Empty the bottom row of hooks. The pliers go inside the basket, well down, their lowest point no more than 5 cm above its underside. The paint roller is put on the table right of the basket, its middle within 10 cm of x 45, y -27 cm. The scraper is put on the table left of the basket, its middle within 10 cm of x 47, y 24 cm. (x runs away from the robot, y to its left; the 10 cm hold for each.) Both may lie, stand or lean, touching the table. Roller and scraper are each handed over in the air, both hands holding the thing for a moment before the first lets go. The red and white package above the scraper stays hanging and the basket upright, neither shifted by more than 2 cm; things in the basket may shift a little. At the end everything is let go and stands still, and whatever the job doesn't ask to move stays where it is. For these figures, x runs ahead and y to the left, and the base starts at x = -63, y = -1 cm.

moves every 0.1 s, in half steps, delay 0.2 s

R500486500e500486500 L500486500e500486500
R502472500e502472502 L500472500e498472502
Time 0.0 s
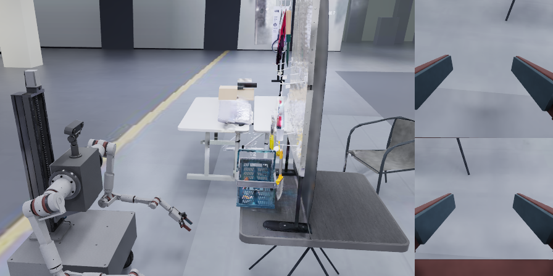C520 R471859605573568494491501400079e325814614 L474869803573568492492497400078e328816823 E500513

R502464500e502464500 L500464500e498464502
R502464500e502464500 L498464500e498464500
R502464500e502464500 L498466500e498464500
R502464498e502464500 L500466500e500464502
R502464500e502464502 L500464500e500464502
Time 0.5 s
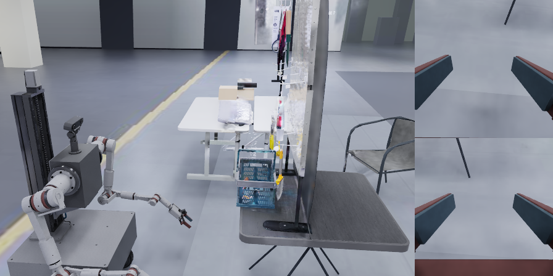C520 R471852605573568494491501400079e325808614 L474862803573568492492497400078e328810823 E500513

R502464500e502462502 L500464500e498464500
R502464500e502462500 L500466500e498464500
R502464500e502464500 L498464500e498464502
R502464500e502464500 L498464500e498464502
R502464500e502464500 L498466500e498464500
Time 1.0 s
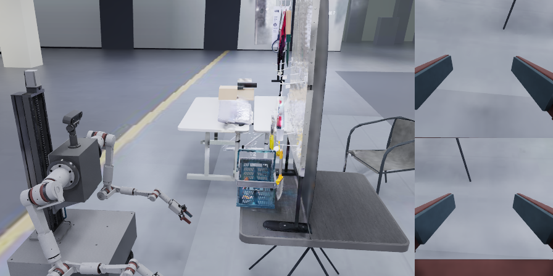C520 R471842605573568494491501400079e325798614 L474852803573568492492497400078e328800823 E500513

R502464500e502464502 L500466500e500464500
R502464498e502464502 L500464500e500464502
R502464500e502464500 L500464500e498464502
R502464500e502464500 L500466500e498464500
R502464500e502462500 L498466500e498464500
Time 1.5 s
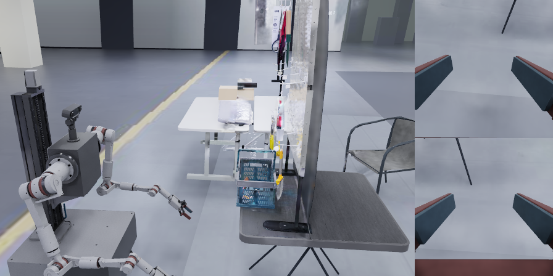C520 R471834605573568494491501400079e325790614 L474844803573568492492497400078e328793823 E500513

R502464500e502462502 L498464498e498464500
R502464500e502464502 L500464500e500464502
R502464500e502464500 L500464500e500464502
R502464500e502464500 L498464500e498464500
R502464500e502464500 L500464500e498464500
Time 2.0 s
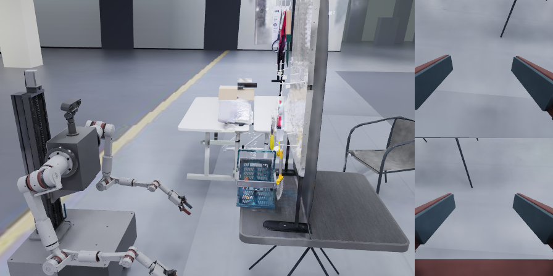C520 R471825605573568494491501400079e325781614 L474834803573568492492497400078e328783823 E500513

R502464500e502464502 L500466500e500464502
R502464498e502464502 L500466500e498464502
R502464500e502464500 L498466500e498464500
R502464500e502464500 L498464500e498464500
R502464500e502464500 L498464500e498464502
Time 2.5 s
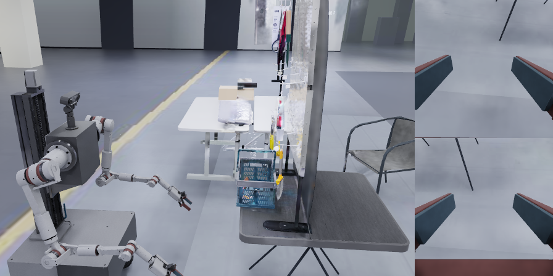C520 R471817605573568494491501400079e325773614 L474827803573567492492497400078e328775823 E500513

R502464500e502464500 L500466500e500464502
R502464500e502462502 L500466500e500462500
R502464500e502462502 L500464500e500462500
R502464500e502464500 L498464500e498464502
R502464500e502464500 L498466500e498464502
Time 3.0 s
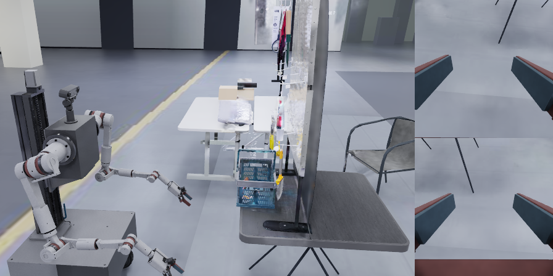C520 R471807605573568494491501400079e325763614 L474817803573568492492497400078e328765823 E500513

R502464500e502464500 L500466500e500464500
R502464498e500464500 L500464500e500464500
R502464500e502464502 L498464498e498464502
R502464500e500464502 L498464498e498464502
R502464500e502464500 L500464500e500464500
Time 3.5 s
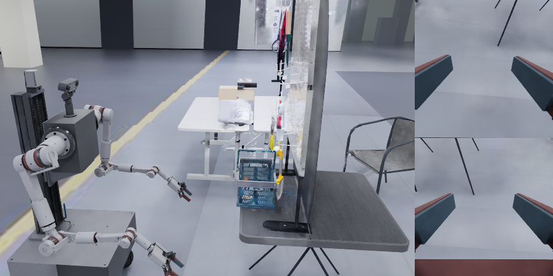C520 R471798605573568494491501400079e325754614 L474808803573568492492497400078e328757823 E500513

R502464500e502464500 L500466500e500464500
R502464500e500464500 L500466500e498464502
R502464500e500464500 L498466500e498464502
R502464500e500464502 L498464500e498464500
R500464500e500464502 L500464500e500464500
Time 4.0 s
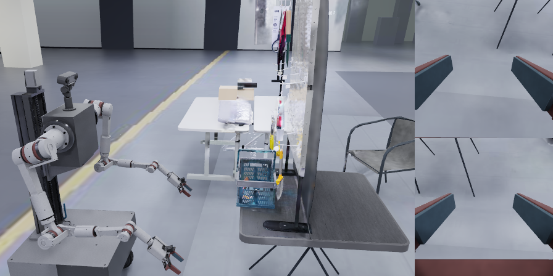C520 R471790605573568494491501400079e325746614 L474799803573568492492496400078e328748823 E500513

R500464500e500464500 L500464500e500464502
R500464500e500464500 L500464500e498464502
R500464498e500464500 L498466500e498464500
R500464500e500464500 L498466500e498464500
R502464500e502464500 L500464500e500464500
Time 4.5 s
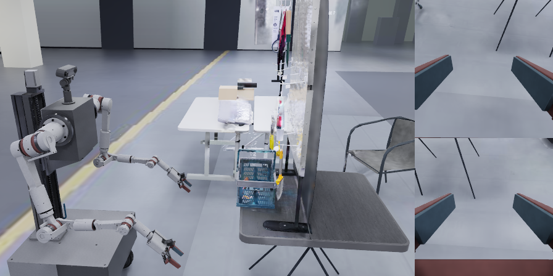C520 R471782605573568494491501400079e325738614 L474792803573568492492496400078e328740823 E500513

R502464500e502464500 L500464500e500464502
R500464500e500464500 L500464500e498464502
R500464500e500464500 L498466500e498464500
R500464500e500464500 L498466500e498464500
R500464500e500464500 L500464500e500464502
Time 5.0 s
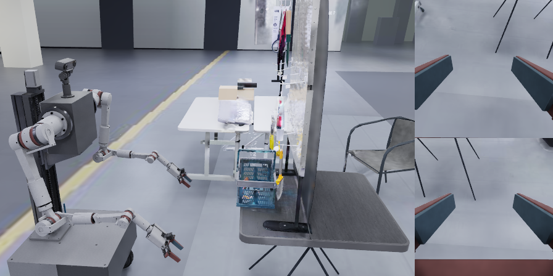C520 R471773605573568494491501400079e325729614 L474783803573568492492497400078e328731823 E500513

R502464498e500464502 L500464500e500464502
R502464500e502464502 L500466498e498464500
R500464500e500464500 L498466500e498464500
R500464500e500464500 L498464500e498464500
R500464500e500464500 L500464498e500464502
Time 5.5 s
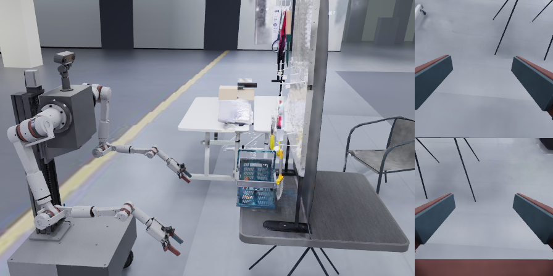C520 R471764605573568494491501400079e325721614 L474774803573568492492497400078e328723823 E500513

R500478500e500478500 L500480500e500478502
R502492500e500492500 L500494500e498492500
Re502498500 Le498498500
Re500498500 Le498498502
Re500498500 Le498498502
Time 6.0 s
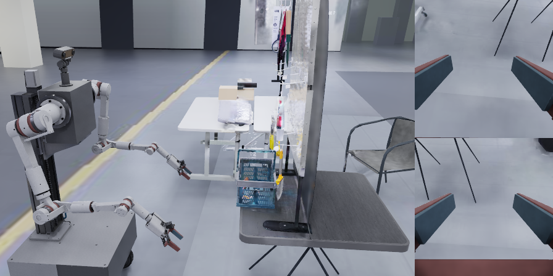C520 R471759605573568494491501400079e325715614 L474769803573568492492497400078e328717823 E500515

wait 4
E500576
E500576
E500534
hold
hold
hold
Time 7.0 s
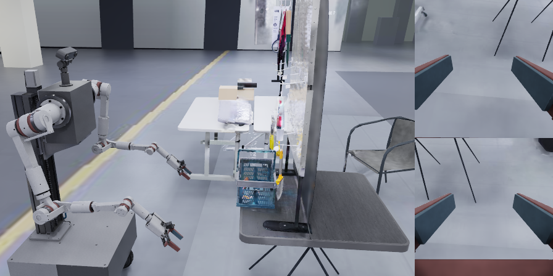C520 R471759605573568494491501400079e325715613 L474769803573568492492497400078e328717823 E500529

R495482514504492496500 L505478488
R491464531507486491500 L508458475500500496500
R484442548513478485500 L516432458499500492500
R479426564516472481500 L519418444499500492500
R475418566516470479493 L525404436497500490494
R474414572516468477493 L527400434497500490494
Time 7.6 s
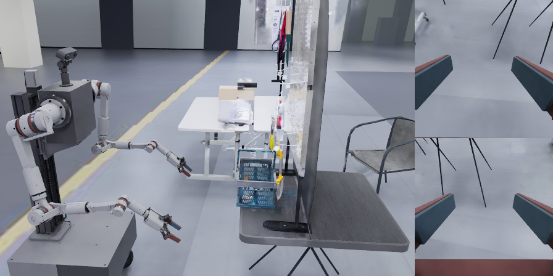C520 R470749615578562510505510401079e320715608 L476759798575565492492498400078e329718818 E500529

R474414572516466479491 L527398434499500490492
R474416572518466478500 L527398434499500490500
R476412572518466476495 L524398432497500490495e548492474
R474414574518466478500 L524396432497500490500e555490483
R476412574518466478495 L527396434499500490495
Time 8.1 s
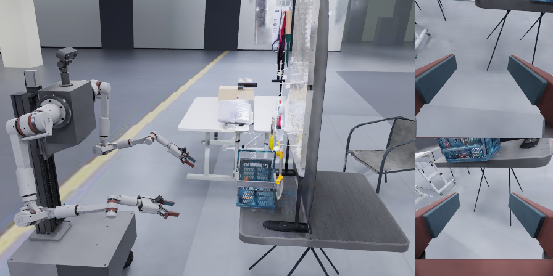C520 R463723637580536547542521412069e313713598 L483731778581558492492496400069e338717805 E500529

R476412576520468478500 L527396434499500490500
R476410576520468478494 L526396432499500490495e569482482
R476408576520466476500 L526396432499500490500e578478497
R478408576520466476494 L527394436501502490495
R478408576520466478500 L526394434499502490500
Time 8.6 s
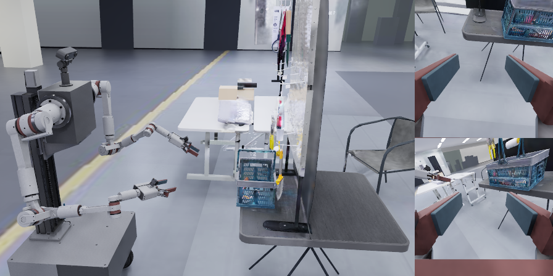C520 R456703656567513573570523432062e317713599 L488707763585552492493496400063e352713798 E500529

R478406576518466476495 L526394432497500490494e579464481
R476408576518466476500 L524396432497500490500e588458495
R477408578520466476495 L527394438501502488495
R479406578520466476500 L525396436501500490500
R478410574518468478495 L524396434499500490495e580440477
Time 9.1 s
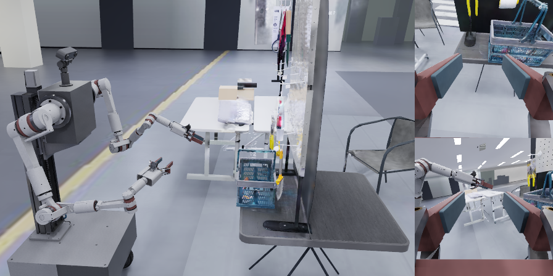C520 R449679676540487591591515462055e333712608 L495681746589545491492497400056e372704793 E500529

R480414570518470478500 L524394432497500490500e588432491
R485432556515476483500 L525398440501500490495
R488448543509482489500 L523402440501502490500
R494472523505490494500 L516424452499500494500e558440493
R499490508 L511442465498500496500e557444511
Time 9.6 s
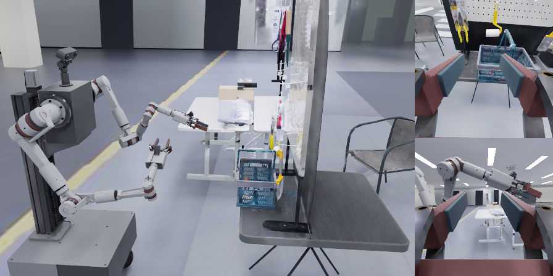C520 R444658693511468594599502489050e350708619 L501656730593537491492497400049e389690786 E500529

L509466485
L504488498
hold
hold
B505500500
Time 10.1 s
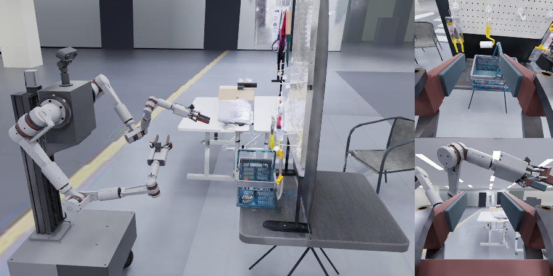C520 R443656695508466594600499492050e354707621 L503645724594534491491496400049e398680784 E500529

B510500500
B515500500
B518501499
B519501499
B519501499
B519501499
B519501500
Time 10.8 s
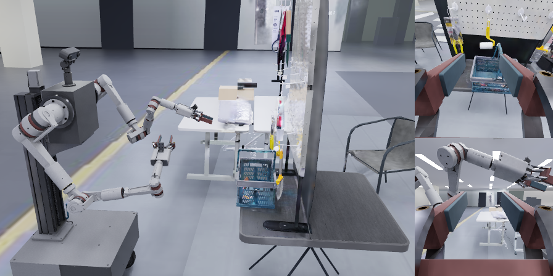C520 R448656694508466594600499491050e358707621 L508645723594534491491496400049e402680784 E500529

B519501500
B519501499
B519501499
B519501499
B519501499
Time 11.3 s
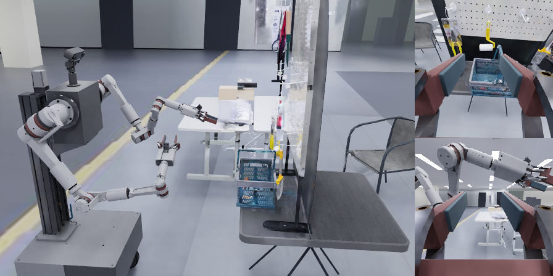C520 R454656694508466594600499491050e364707620 L514645722594534490491496400049e409680783 E500529

B520501499
B520501499
B520502499
B519502499
B519502499
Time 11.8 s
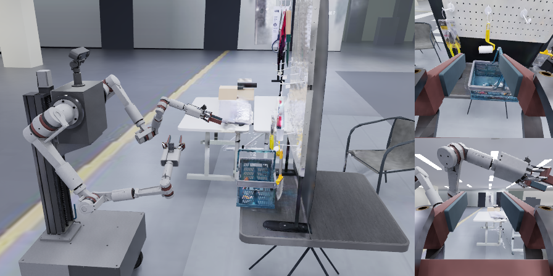C520 R460656693508466594600499491050e370707619 L520645721594534490491496400049e415680782 E500529

B519502499
B519501500
B519501500
B519501499
B519501499
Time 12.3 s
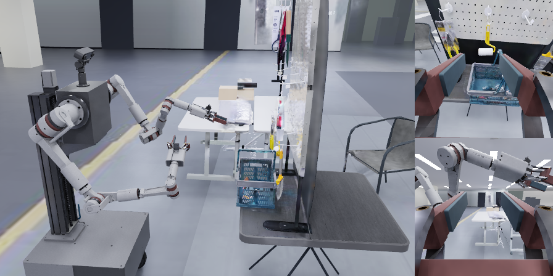C520 R467656692508466594600499491050e377707619 L527645721594534490491496400049e422680782 E500529

B519501499
B519502499
B519502499
B519502499
B519501499
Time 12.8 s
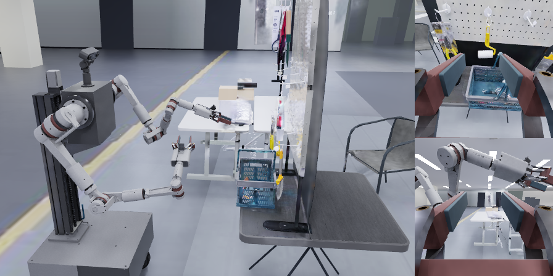C520 R472656691508466594600499491050e382707618 L533645720594534490491496401049e428680781 E500529

B520501499
B520501500
B520501500
B519501499
B519501499
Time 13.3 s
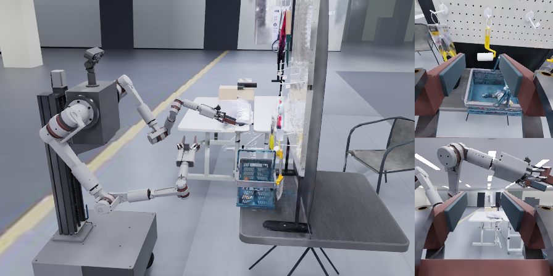C520 R479656691508466594600499491050e388707618 L539645719594534490490496401049e434680781 E500529

B519501499
B519502499
B519502499
B519502499
B519501499
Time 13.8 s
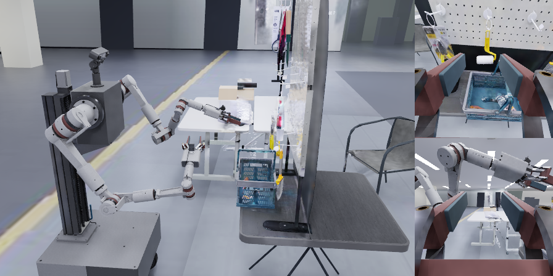C520 R485656690509466594600499491050e394707617 L545645718593534490490496401049e440680780 E500529

B519501499
B519501500
B519501499
B519501499
B519501499
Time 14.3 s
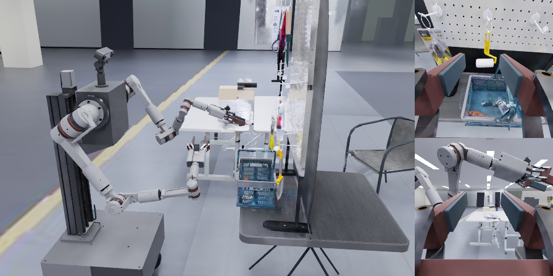C520 R491656689509466594600499490050e400707617 L552645718593534489490496401049e447680779 E500529

B520501499
B520501499
B520501499
B519501499
B519502499
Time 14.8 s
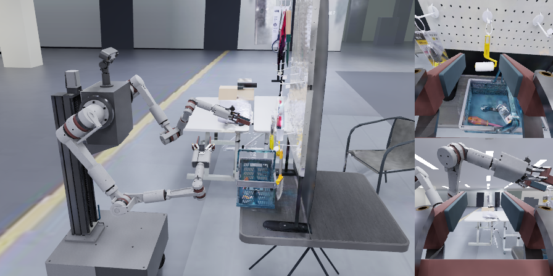C520 R497656688509466594600499490050e406707616 L558645717593534489490496401049e453680779 E500529

B519502499
B519502500
B519501500
B519501499
B519501499
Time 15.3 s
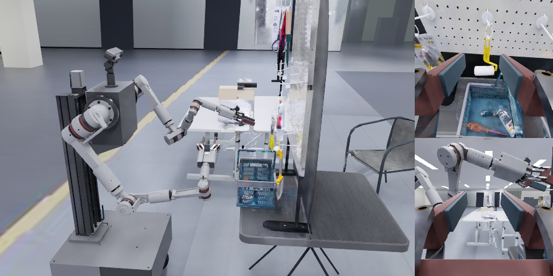C520 R504656688509466594599499490050e413707616 L564645716593534489490496401049e459680778 E500529

B519501499
B519501499
B519501499
B519501499
B514501500
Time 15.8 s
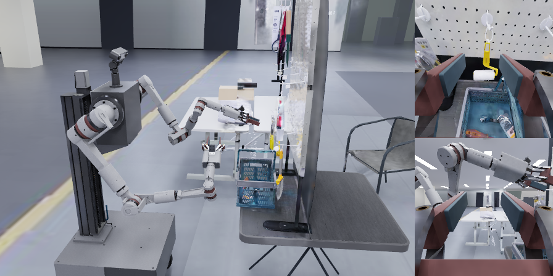C520 R510656687509466594599499490050e418707615 L570645715593534489490496401049e466680777 E500529

B510501500
B505501500
hold
hold
hold
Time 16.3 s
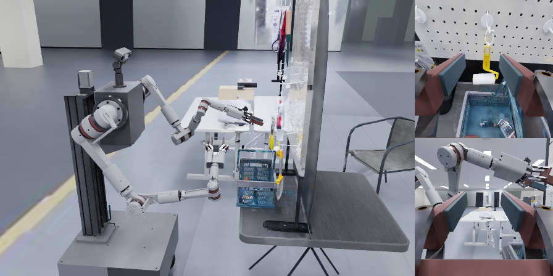C520 R514656687509466594599499490050e423707615 L574645714593534489489496401049e470680777 E500529

L519512492
L541526486
L559538484502500500500e532476533
L569542483e538468538
L567532491
L559526492
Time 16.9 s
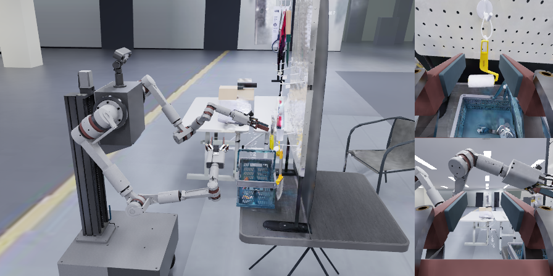C520 R514656687509466594599499490050e423707615 L586654711593535489490497401049e474677780 E500529

L554520493e526470515
L550516493e528466519
L528504501
L506500501
L500498500500502498460
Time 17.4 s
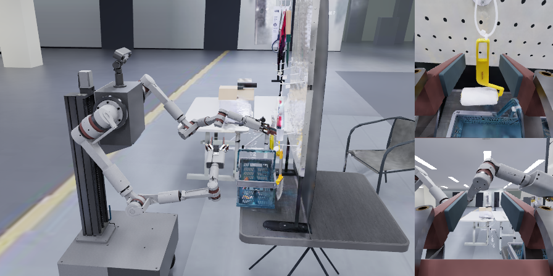C520 R514656687509466594599499490050e423707615 L598659709593535489490497401049e479670783 E500529

L500500500500502498460
L500500500500500500463
L500498500500500500482
L500498500500500500483
L500500500500500500483
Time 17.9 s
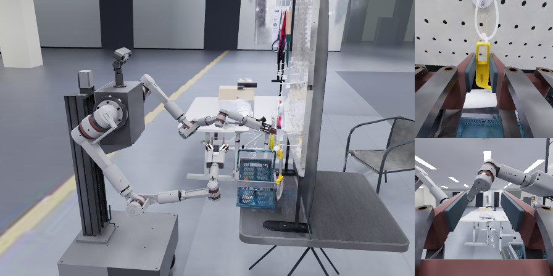C520 R514656687509466594599499490050e423707615 L598658709594534489489497401017e480670784 E500529

L500500500500500500483
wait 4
L490488501
L482476502
L470480501502502500490
L462490502504502500490e504500520
L462490500e506498517
L466488499
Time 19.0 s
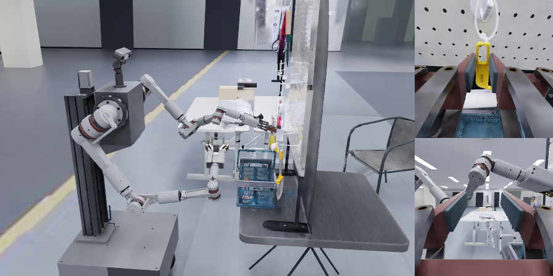C520 R514656687509466594599499490050e423707615 L593654709593534488489498401017e480670784 E500529

L460486500
L452488503
L448464503500506502490
L446438504502512504490
L440424504502518502490
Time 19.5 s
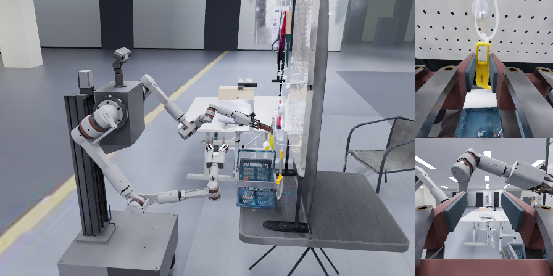C520 R514656687509466594599499490050e423707615 L582651710593535488488499401017e480672787 E500529

L434426505500520502490
L424452504500532504490
L413472499500542504490
L414486505500544502490
L416498503502544502490
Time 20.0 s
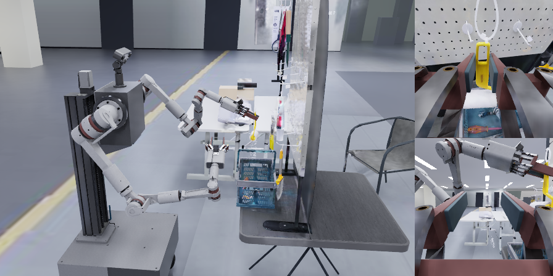C520 R514656686510466594599499490050e423707615 L561635709585538464461500408017e482670795 E500529

L416502505502544502490
L416500503502546502490
L420500502500544502490
L422500502500544502490e543208813
L443524530508542499490e493306714
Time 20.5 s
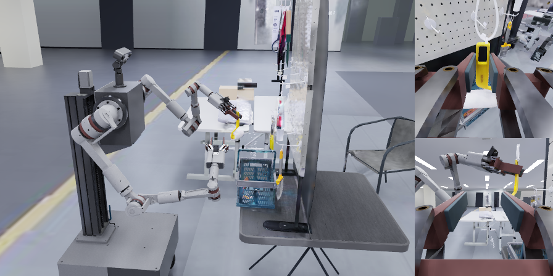C520 R514656686510466594599499490050e423707615 L539635707564539434428499430017e481670815 E500529

L455518515502540498490
L456518482494542499490
L466520477490542499490e482526518
L471524473490542499490e490540499
L473524469488542501490
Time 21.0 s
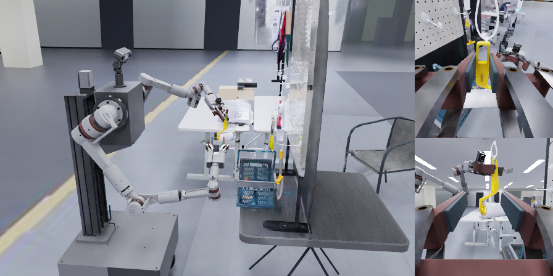C520 R514656687509466594599499490050e423707615 L523638706532537413406501466017e482638856 E500529

L473522469488540501490
L475518470488538501490e504580441
L479512476490530501490e502584438
L484508480490522501490
L493504489496512500490
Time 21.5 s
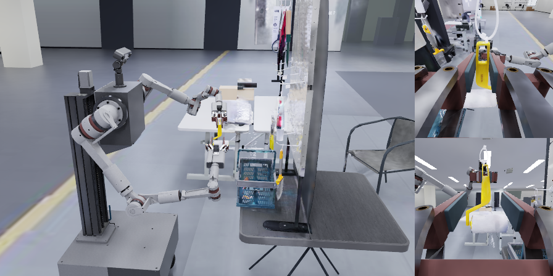C520 R514656687509466594599499490050e423707615 L515645698496529404400501504017e482649851 E500529

L499498494
L500498500
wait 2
R499500514498502500500
R499500530
R498494538
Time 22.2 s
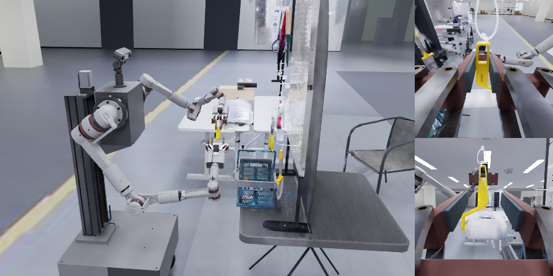C520 R514656687510466594599499489050e423707615 L514646696489526404401501512017e482655845 E500529

R500490540
R502488538
R504488536
R502492520
R499496506
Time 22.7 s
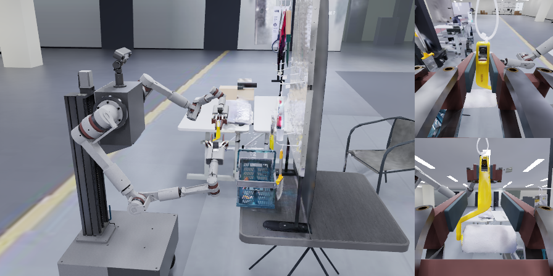C520 R514655696510467594599499489050e422707620 L514646696489526404401501512017e482655845 E500529

R500498500500502500460
R500500500500502500460
R498500500500500500462
R500500500500500500481
R500500500500500500480
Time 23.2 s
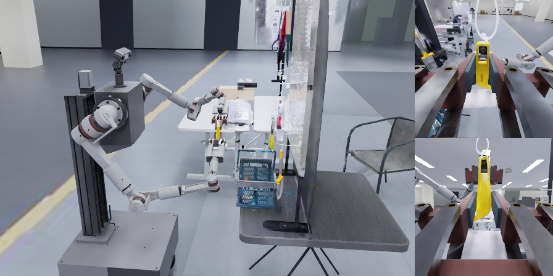C520 R514653698511467594599499488021e423707621 L514646696489526404401500512017e482655845 E500529

R500500500500500500480
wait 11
L500500500500500500530
L500500500500500500530
L500500500500500500526
L500498500500500500508
hold
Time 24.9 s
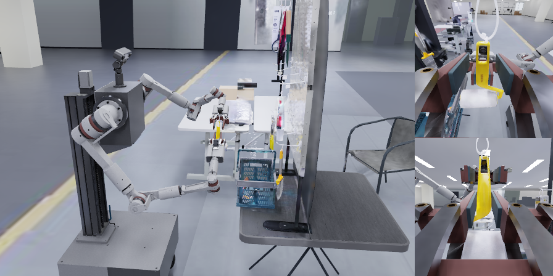C520 R514653698511467594599499488021e423707621 L514646696489526404401500512042e482655845 E500529

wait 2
R498508476 L502494522
R495516452 L505488546
R499522436493512507490 L520484574500492500500
R503524427483522512490 L528482594502486500500
R505522431477528512490 L543494586506472501509
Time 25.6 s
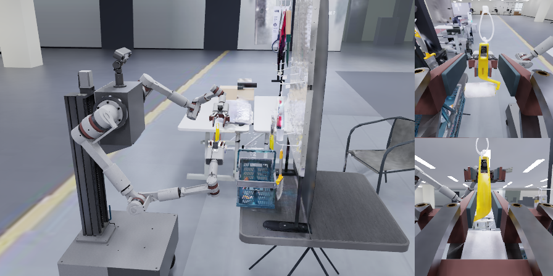C520 R513655693512468594599500487021e421708618 L515643702490526404401501511046e480654850 E500529

R510520439473534513490 L554504571508460503509e458466581
R506518441473534515490 L553512567508456503513e459460575
R506516441473534515490 L553512563508456501508
R508516441471534515490 L551512563510458501511
R506516441471534515490 L551512563510458501508
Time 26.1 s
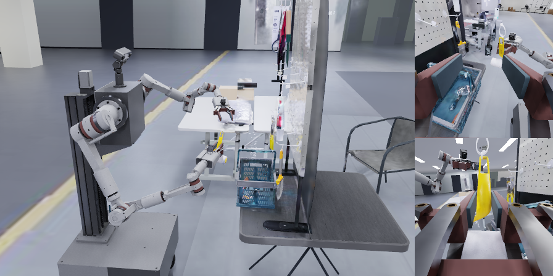C520 R516661676541492591591507459021e408711603 L528643722519531407402498479058e471646869 E500529

R508516441473534513490 L553510561508458499511
R508518443473534513490 L552508557506458499507
R511524447474534517490 L556510553504458498508
R515528448476534519490 L562508552505458493505
R519536454478532520490 L560512540499458492505
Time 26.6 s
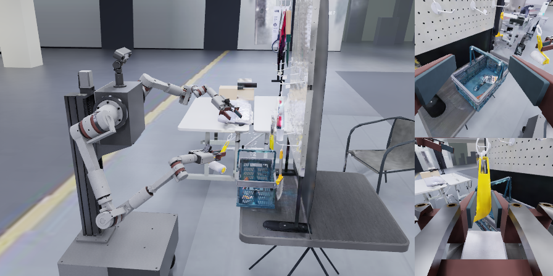C520 R519668659569524568569506428021e403708588 L545644740558536427422499438072e466638877 E500529

R522546458480532524490 L562512532495458488500
R524554463483532526490 L563512526493460487500
R529560469485530526490 L560514520490462485500
R532568475489530527490 L562514520490462485500e509644409
R534574478491530531490 L562514520490460485500e501652391
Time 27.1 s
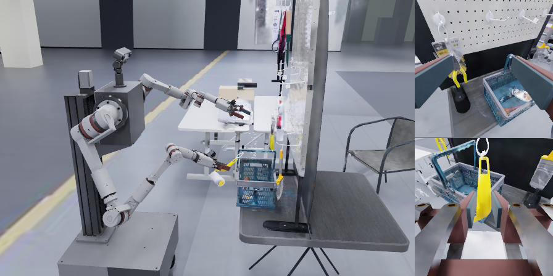C520 R525680647577549541544505410021e411705587 L561646749583527452449503414076e470645870 E500529

R532576481491530531490 L560516518489462487500
R534574480491530529490 L556514514491466487500
R534578482491530531490 L544510514493472489500e489578411
R536578482491530531490 L533508509495480492500e484572419
R557580486491526531490 L517508504496490498500
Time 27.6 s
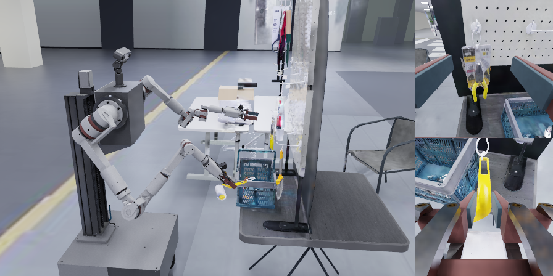C520 R534704639565575510511504401021e427701598 L578649756598510484484501401076e471673847 E500529

R575582488493524533490 L504502500
R590572495497516526490
R600562499500510522490 Le488518485
R592554498502506518490 Le488522483
R583546501502504516490
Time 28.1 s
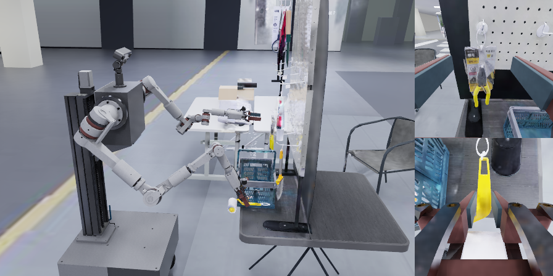C520 R554725634543590496490500400021e444691610 L580650757599509489489500401076e469681838 E500529

R554540500501504510490
R532532503
R518530502
R512530499 Le491516487
R506516499e502500516 Le491514487
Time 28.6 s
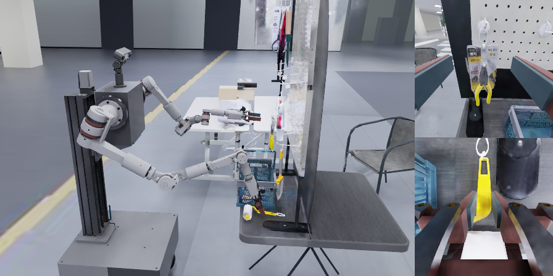C520 R567734635537593496488500401021e456681616 L580650757599509489489499401076e468683837 E500529

R500506500e499500514
R498502504
hold
hold
R500500500500500500523 L518502496500494500500
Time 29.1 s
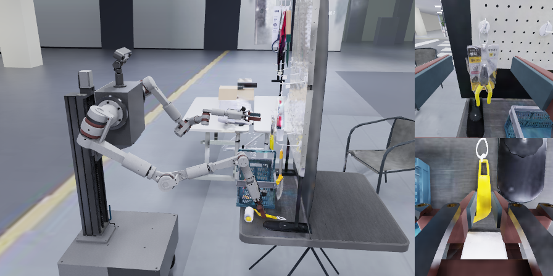C520 R569737634537593495488499401021e456681618 L580650757599509489489499401076e467684835 E500529

R500500500500500500523 L535502492500488498500
R500500500500500500520 L549502489500486498500
R500500500500500500505 L557502488500484500500
L556500492500490500500e518494444
L550500493e512494465
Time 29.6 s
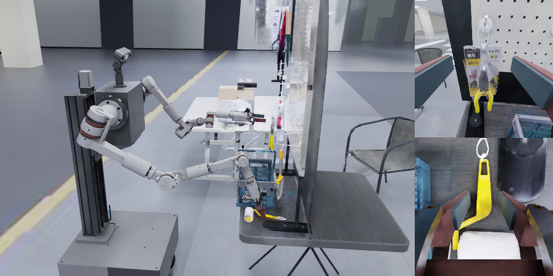C520 R569737634537593495488499401042e456681618 L588651755600508497497500400076e470684827 E500529

R494474501 L544502499
R486450499e499500508 L540502500
R481420496499500494500e490512505 L522500502
R476400497499500488500 L506500501
R475388493498500476500 L500498500500498500460
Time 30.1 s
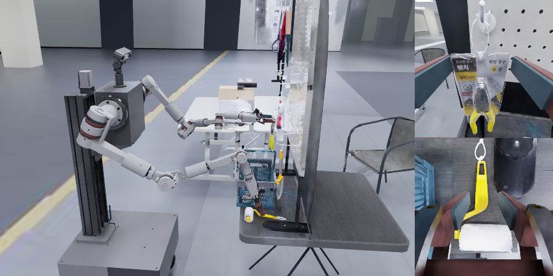C520 R567730634538593495488499401042e455682618 L600652755600508500500500400076e474682820 E500529

R478382484496500466500 L500500500500498500460
R474384483496500464500 L500500500500500500460
R474382483496500464500 L500500500500500500460
R476382484494500464500 L500500500500500500460
R478380484494500464500e477520492
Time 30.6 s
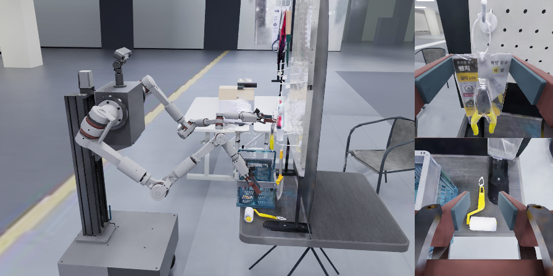C520 R560699633560580493490500401042e448688614 L600652755600508501501499400069e474682819 E500529

R490378485494500464505e489510495
R503378488494500464505
R517384488493500469500
R527394489493500473500
R525412493496500478500
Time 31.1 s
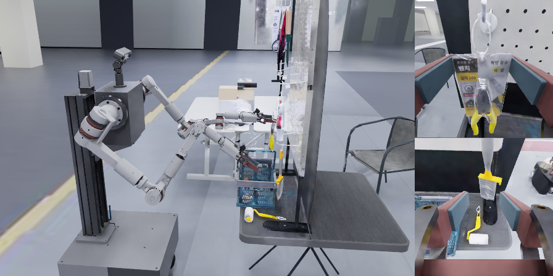C520 R558665629584554489489498401046e445691611 L600652755600508501501499400069e474682819 E500529

R520434496496500484500
R512466497497500492500
R504490498e499502508
Re497504508
hold
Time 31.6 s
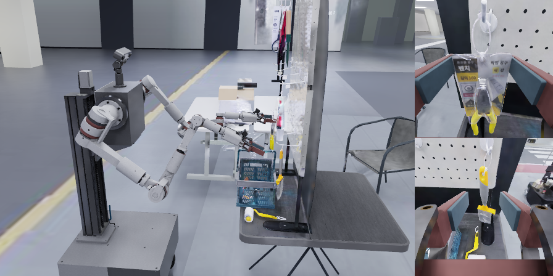C520 R563650627590543488488496401046e449687610 L600652755600508501501499400069e474682819 E500529

hold
hold
R518508500500508498500 L496486500
R536514502500518498500 L492472501
R553522507500524500500 L482476500
R567524507500528500500 L474480499
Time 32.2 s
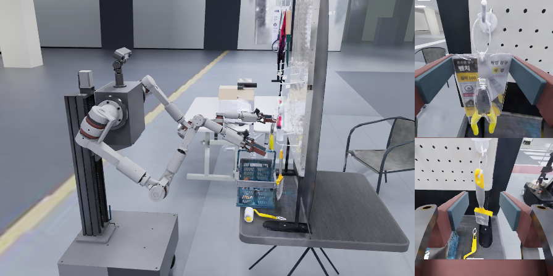C520 R565652626589542483483496402046e449687612 L599651755600509501501499400069e474682819 E500529

R563526504498518500500 L466486500
R554524498498508500500e512486537 L458490502
R547522487e507492527 L446494481500510502490
R541522492 L438494462500518502490
R521512492 L438492442498524500490e481520510
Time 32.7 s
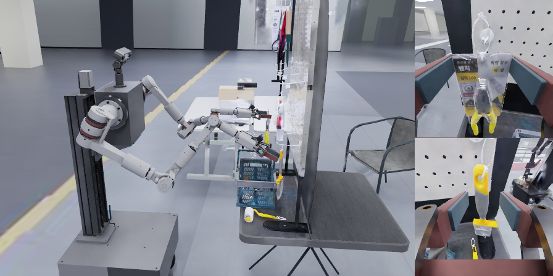C520 R582659625585542468467496406046e454683622 L589645753600509498498500400069e473683820 E500529

R504502498 L441492430500526500490e482518504
R500500500500500500460 L457498416498522502490
R500500500500500500460e496502519 L470500407496518502490
R500500500500500500466e496502522 L480500402494516503490
R500498502502500500480 L486502399494514503490e492514424
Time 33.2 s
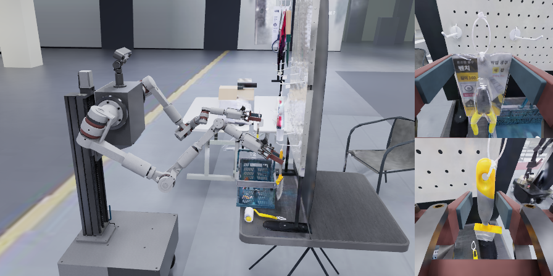C520 R585660624585542468467495406029e454682623 L577645737597510480480499402069e470686820 E500529

R500502500500500500480 L489500417496510502490e488518427
R500500500500500500480 L491500433494508503490
L494500464
L499500490
hold
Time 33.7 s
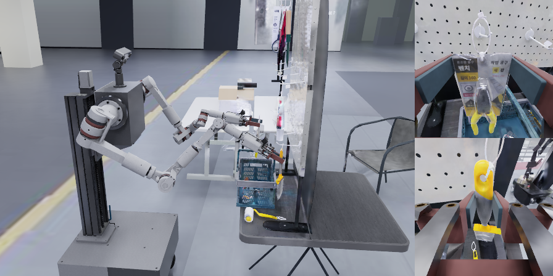C520 R585660624585542468467496406022e454682625 L574646715594511469470495405069e469688806 E500529

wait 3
R500490498 L504524500500500502490
R500478498 L508548499503500506490
R502484500 L510572501503500508490
R502492502 L514590501503500510490e465532494
R496498500e496502517 L516598500503500512490e463532490
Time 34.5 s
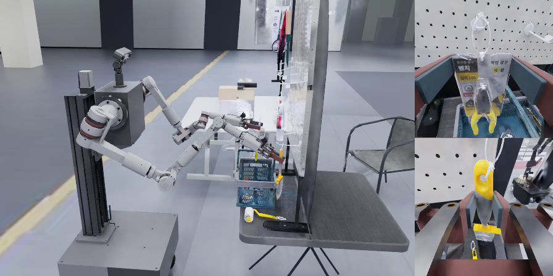C520 R585658624585542468467496406022e454682626 L575653714594514469469494405069e467690806 E500529

R492500501e494506517 L518600498501500514490
R494502505 L522590498503498514490
L524576498505496514490
L528562495505496514490
L530552495507496513490
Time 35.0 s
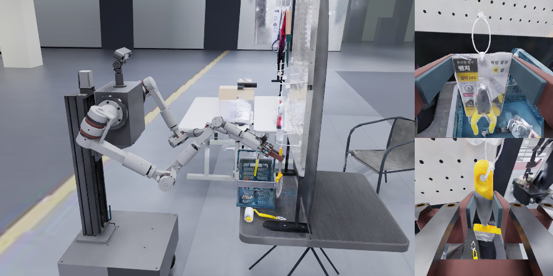C520 R584657624585542468467496406022e454682627 L580677714592525471471494404069e462694804 E500529

L529542493507494511490
L529536493507494511490e512484465
L527532491507494511490
Re497500512 L529530493507494511490
Re497500512 L527530493507496511490
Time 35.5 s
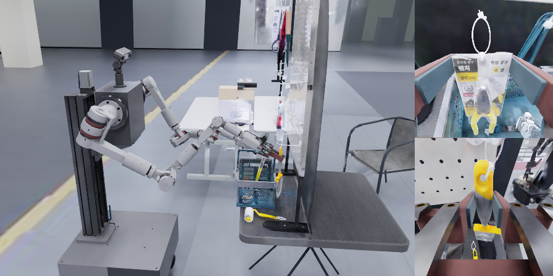C520 R584657624585542468467496406022e454682628 L587690713590538477476497403069e466691798 E500529

L527528493507496511490
L516516494503496506490
L504504498
Le507494509
Le507494509
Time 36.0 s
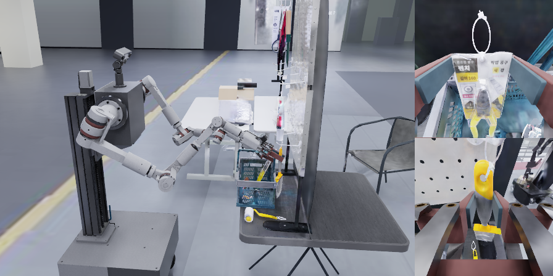C520 R584657624585542468467496406022e454682629 L593695712588545482480500402069e470685791 E500529

hold
hold
hold
R496496498 L500500500500500500514
R492494497 L500498500500500500510
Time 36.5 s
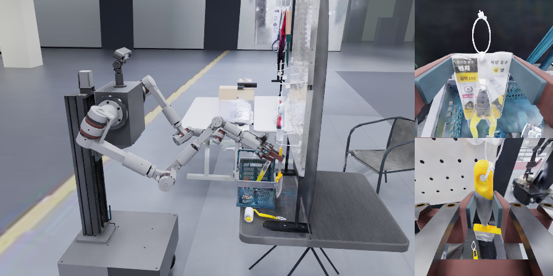C520 R584657624585542468467496406022e454682629 L593695711588545482480500402069e470685791 E500529

R480494500 L500500500500500500509
R468498503
R456498507500498500490 Le511490513
R448498507500494500490 Le511490513
R441492508502480496490 L481490508502506498500
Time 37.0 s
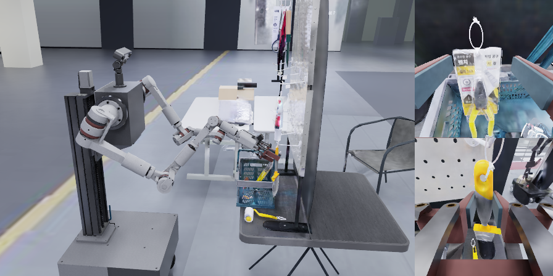C520 R579656624585542469467496406022e451685628 L593695711587545482480499402077e470685793 E500529

R435486509501466494490 L459486514500512498500
R428486505501462494490 L447476528500518500500
R426484506503460494490 L439466536500522504500
R425486512503458494490 L436456543500526504500
R427484518505458491490 L436452547502530504500e501490602
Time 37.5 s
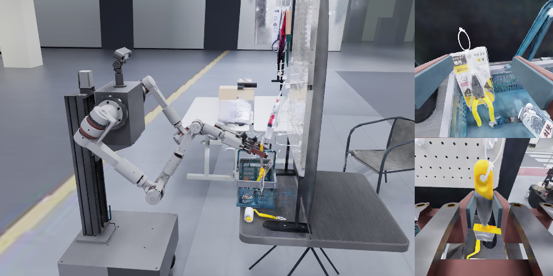C520 R560652630592538498498499400022e440695619 L583689716585545471468500405077e470686807 E500529

R431484529507458489490 L430446545502534504496e501476610
R431486535507460487490 L424440544500536504500
R432488545509460487490 L418436539502542504489
R435488551511460487490 L413430535502544502491
R435488553511460487490 L413428535500544500485
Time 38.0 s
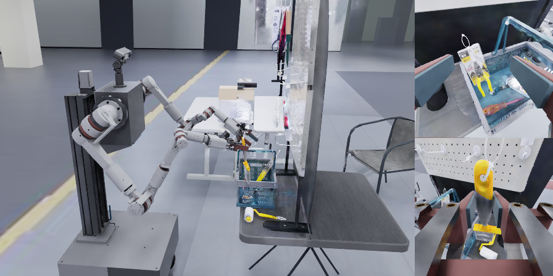C520 R541648641589528537538502408022e428702608 L563675725568549445437500422071e470679836 E500529

R435488553509460487490 L413432535500544500490
R435488553509460487490 L419438529500544500487
R435488555511460487490 L420444520498544500492
R442490560513460489490 L428456502494542501492
R449490566513460489490 L434466487490542501500
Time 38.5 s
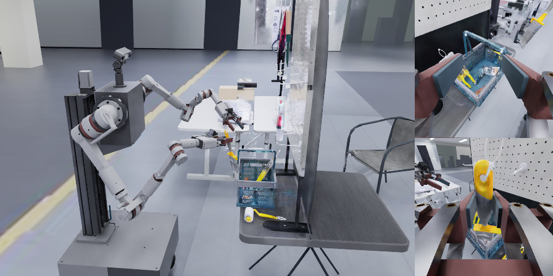C520 R523644656570512571571501430022e419707606 L539657731539546420410500457050e470661861 E500529

R462492576515460488490 L439476470484540502500
R472496583519460490490 L443484458482540502500
R486500596521460492490 L445490453482538502500
R495502603521462492490 L447488455482536502500
R501502602523464494490 L458492466488530503500
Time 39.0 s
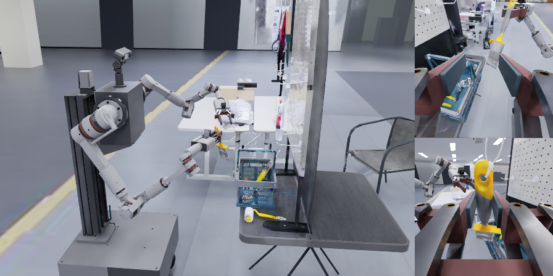C520 R513643677539494592592501461022e420708616 L523648722506533406400501494047e470658862 E500529

R504502600524464496490 L467494473490522503500
R504500580518472496490 L482498486496512502500
R504498560512480497490 L494502497
R503498530506490497490 L496504500
R501498510 L494504501
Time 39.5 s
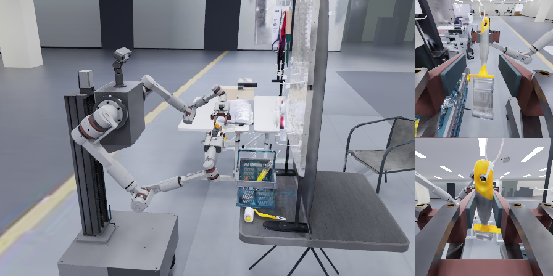C520 R514644699512476596599500488022e427704630 L517647717490525404401501511047e473664853 E500529

L494504501
hold
hold
hold
hold
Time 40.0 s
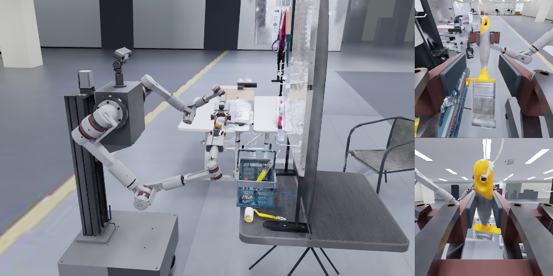C520 R514644701511476596599500489022e428703632 L517647717489526404401500511047e473665852 E500529

L496508482
L490516465
L489520453
L489520449498500500500
L489516453
L492512457
L495504474
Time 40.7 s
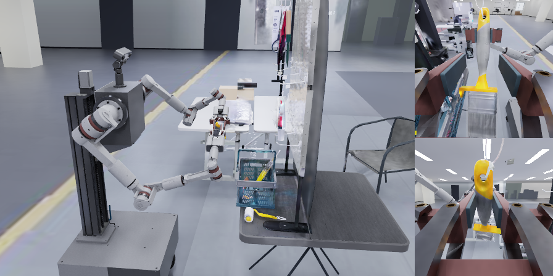C520 R514644701511476596599500489022e428703632 L514652706489526404401500511047e475667848 E500529

L497500492
L500500500500500500460
L500500500500500500460
L500500500500500500465
L500500500500500500479
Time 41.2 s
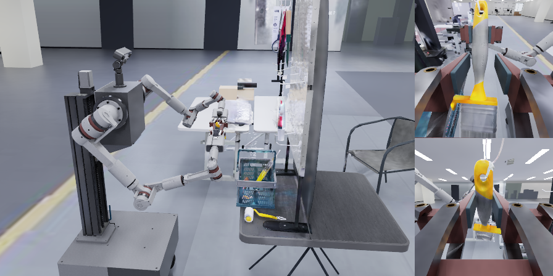C520 R514644701510476596599500489022e428703632 L514653703489526404401501511021e475668845 E500529

L500500500500500500479
L500500500500500500479
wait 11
R500500500500500500527
R500500500500500500527
R500500500500500500523
R500500500500500500506
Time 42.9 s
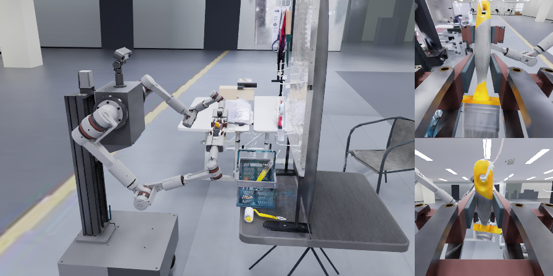C520 R514644701510476596599500489033e428703632 L514653703489525404401501511021e475668845 E500529

hold
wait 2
R498504484 L502494524
R497508466 L507488548
R495512452 L521496564506486501490
R496516442 L530506573511474505490
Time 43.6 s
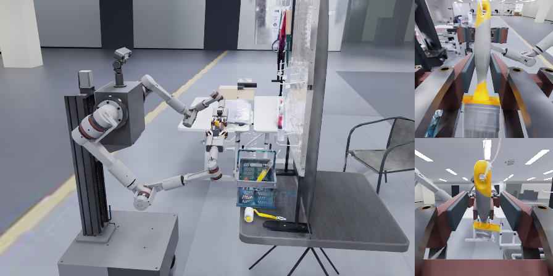C520 R514644699510475596599500489047e428703631 L514651706489525404401500511021e474667847 E500529

R497516448 L536518571515466505490
R497512456 L538528560519462504490
R497506476 L534530557521462504490
R499502494 L536528559521460504490
L538528558519460504490
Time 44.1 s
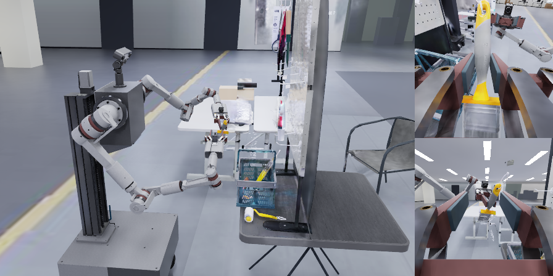C520 R513647686511475596599499489047e427704625 L524656724517539410402495479021e468657865 E500529

L536530557519462504490
L542534552519462506490
L553536561523460506490
L557538542519462510490
L560542534517464512490
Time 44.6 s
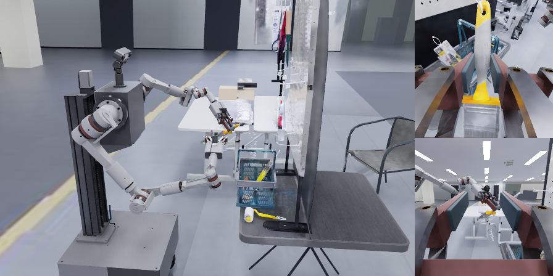C520 R513647686511475596599499489047e427704625 L536665739546555430418495443021e468641874 E500529

L569544525514462515490e541568427
L574550519514462515490e543580411
L577558506510464519490
L583560506510464521490
L589558505512462521490e543546385
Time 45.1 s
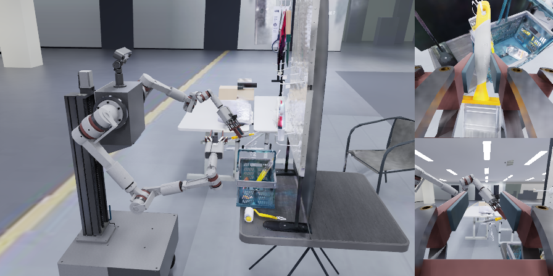C520 R513647686511475596599499489047e427704625 L553677747556570456442496419021e477647860 E500529

L589558503512464521490e537554372
L582566496508464521490
L585570501510464521490
L576582498508472517490e518518386
L566592495505478514490e505530393
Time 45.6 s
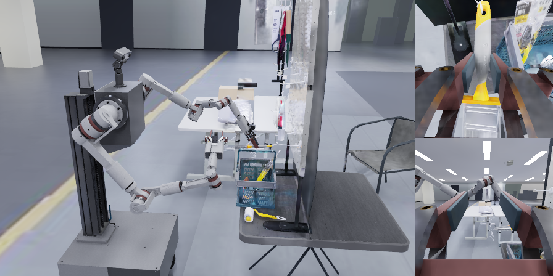C520 R513647686511475596599499489047e427704625 L576695750552584484474497403021e487655832 E500529

L543610490503488510490
L533612487503496506490
L523606492
L517594488e485532453
L509570493e484530465
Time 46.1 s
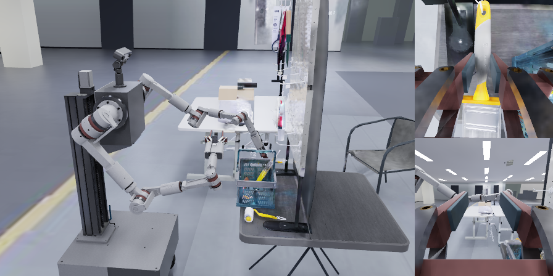C520 R513647686511475596599499489047e427704625 L591720749545589494488500401021e489659811 E500529

L499554494
L500538498
L498532500
L498518500
L500506500
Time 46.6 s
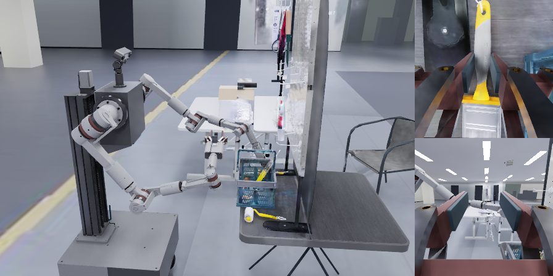C520 R513647686511475596599499489047e427704625 L593736747545589494488500401021e486664805 E500529

hold
hold
hold
hold
L500500500500500500522
L500500500500500500522
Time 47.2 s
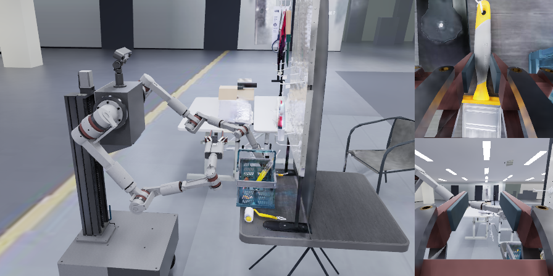C520 R513647686511475596599499489047e427704625 L593738748545589495488500401021e486665804 E500529

L500498500500500500519
L500500500500500500505
hold
hold
hold
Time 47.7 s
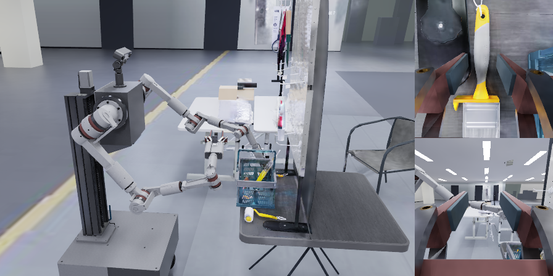C520 R513647686511475596599499489047e427704625 L593738747545589494488500401041e486665805 E500529

L494478503
L486456505
L479430506
L473414511
L465402516
L458398521
L458404523e499496530
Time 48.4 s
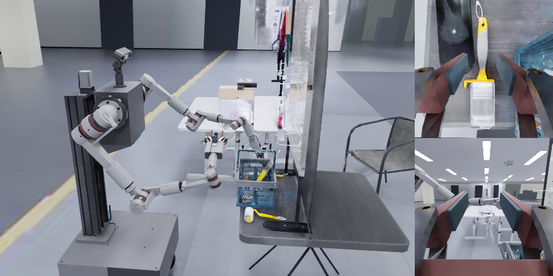C520 R513647686511475596599499489047e427704625 L587722748545589494487500401041e487664811 E500529

L462410520e500494522
L471430513
L479446512
L488470505
L498490502
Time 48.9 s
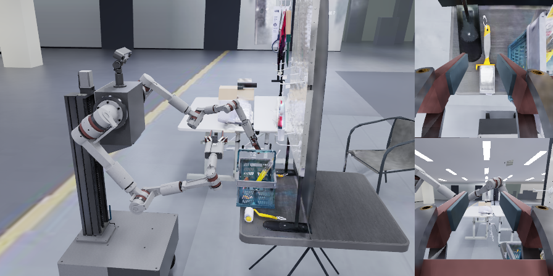C520 R513647686511475596599499489047e427704625 L576699754545589494487500401041e487662818 E500529

hold
hold
hold
hold
hold
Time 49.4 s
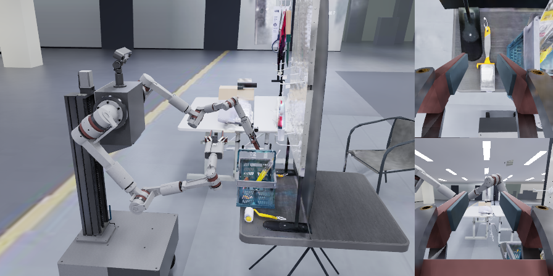C520 R513647686511475596599499489047e427704625 L576698754545589494487500401041e487661819 E500529

hold
hold
hold
hold
hold
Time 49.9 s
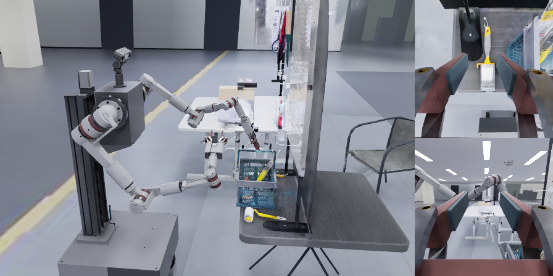C520 R513647686511475596599499489047e427704625 L576698754545589494487500401041e487661819 E500529

hold
hold
hold
hold
hold
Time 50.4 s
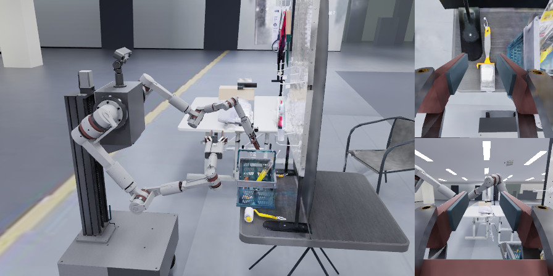C520 R513647686511475596599499489047e427704625 L576698754545589494487500401041e487661819 E500529

done
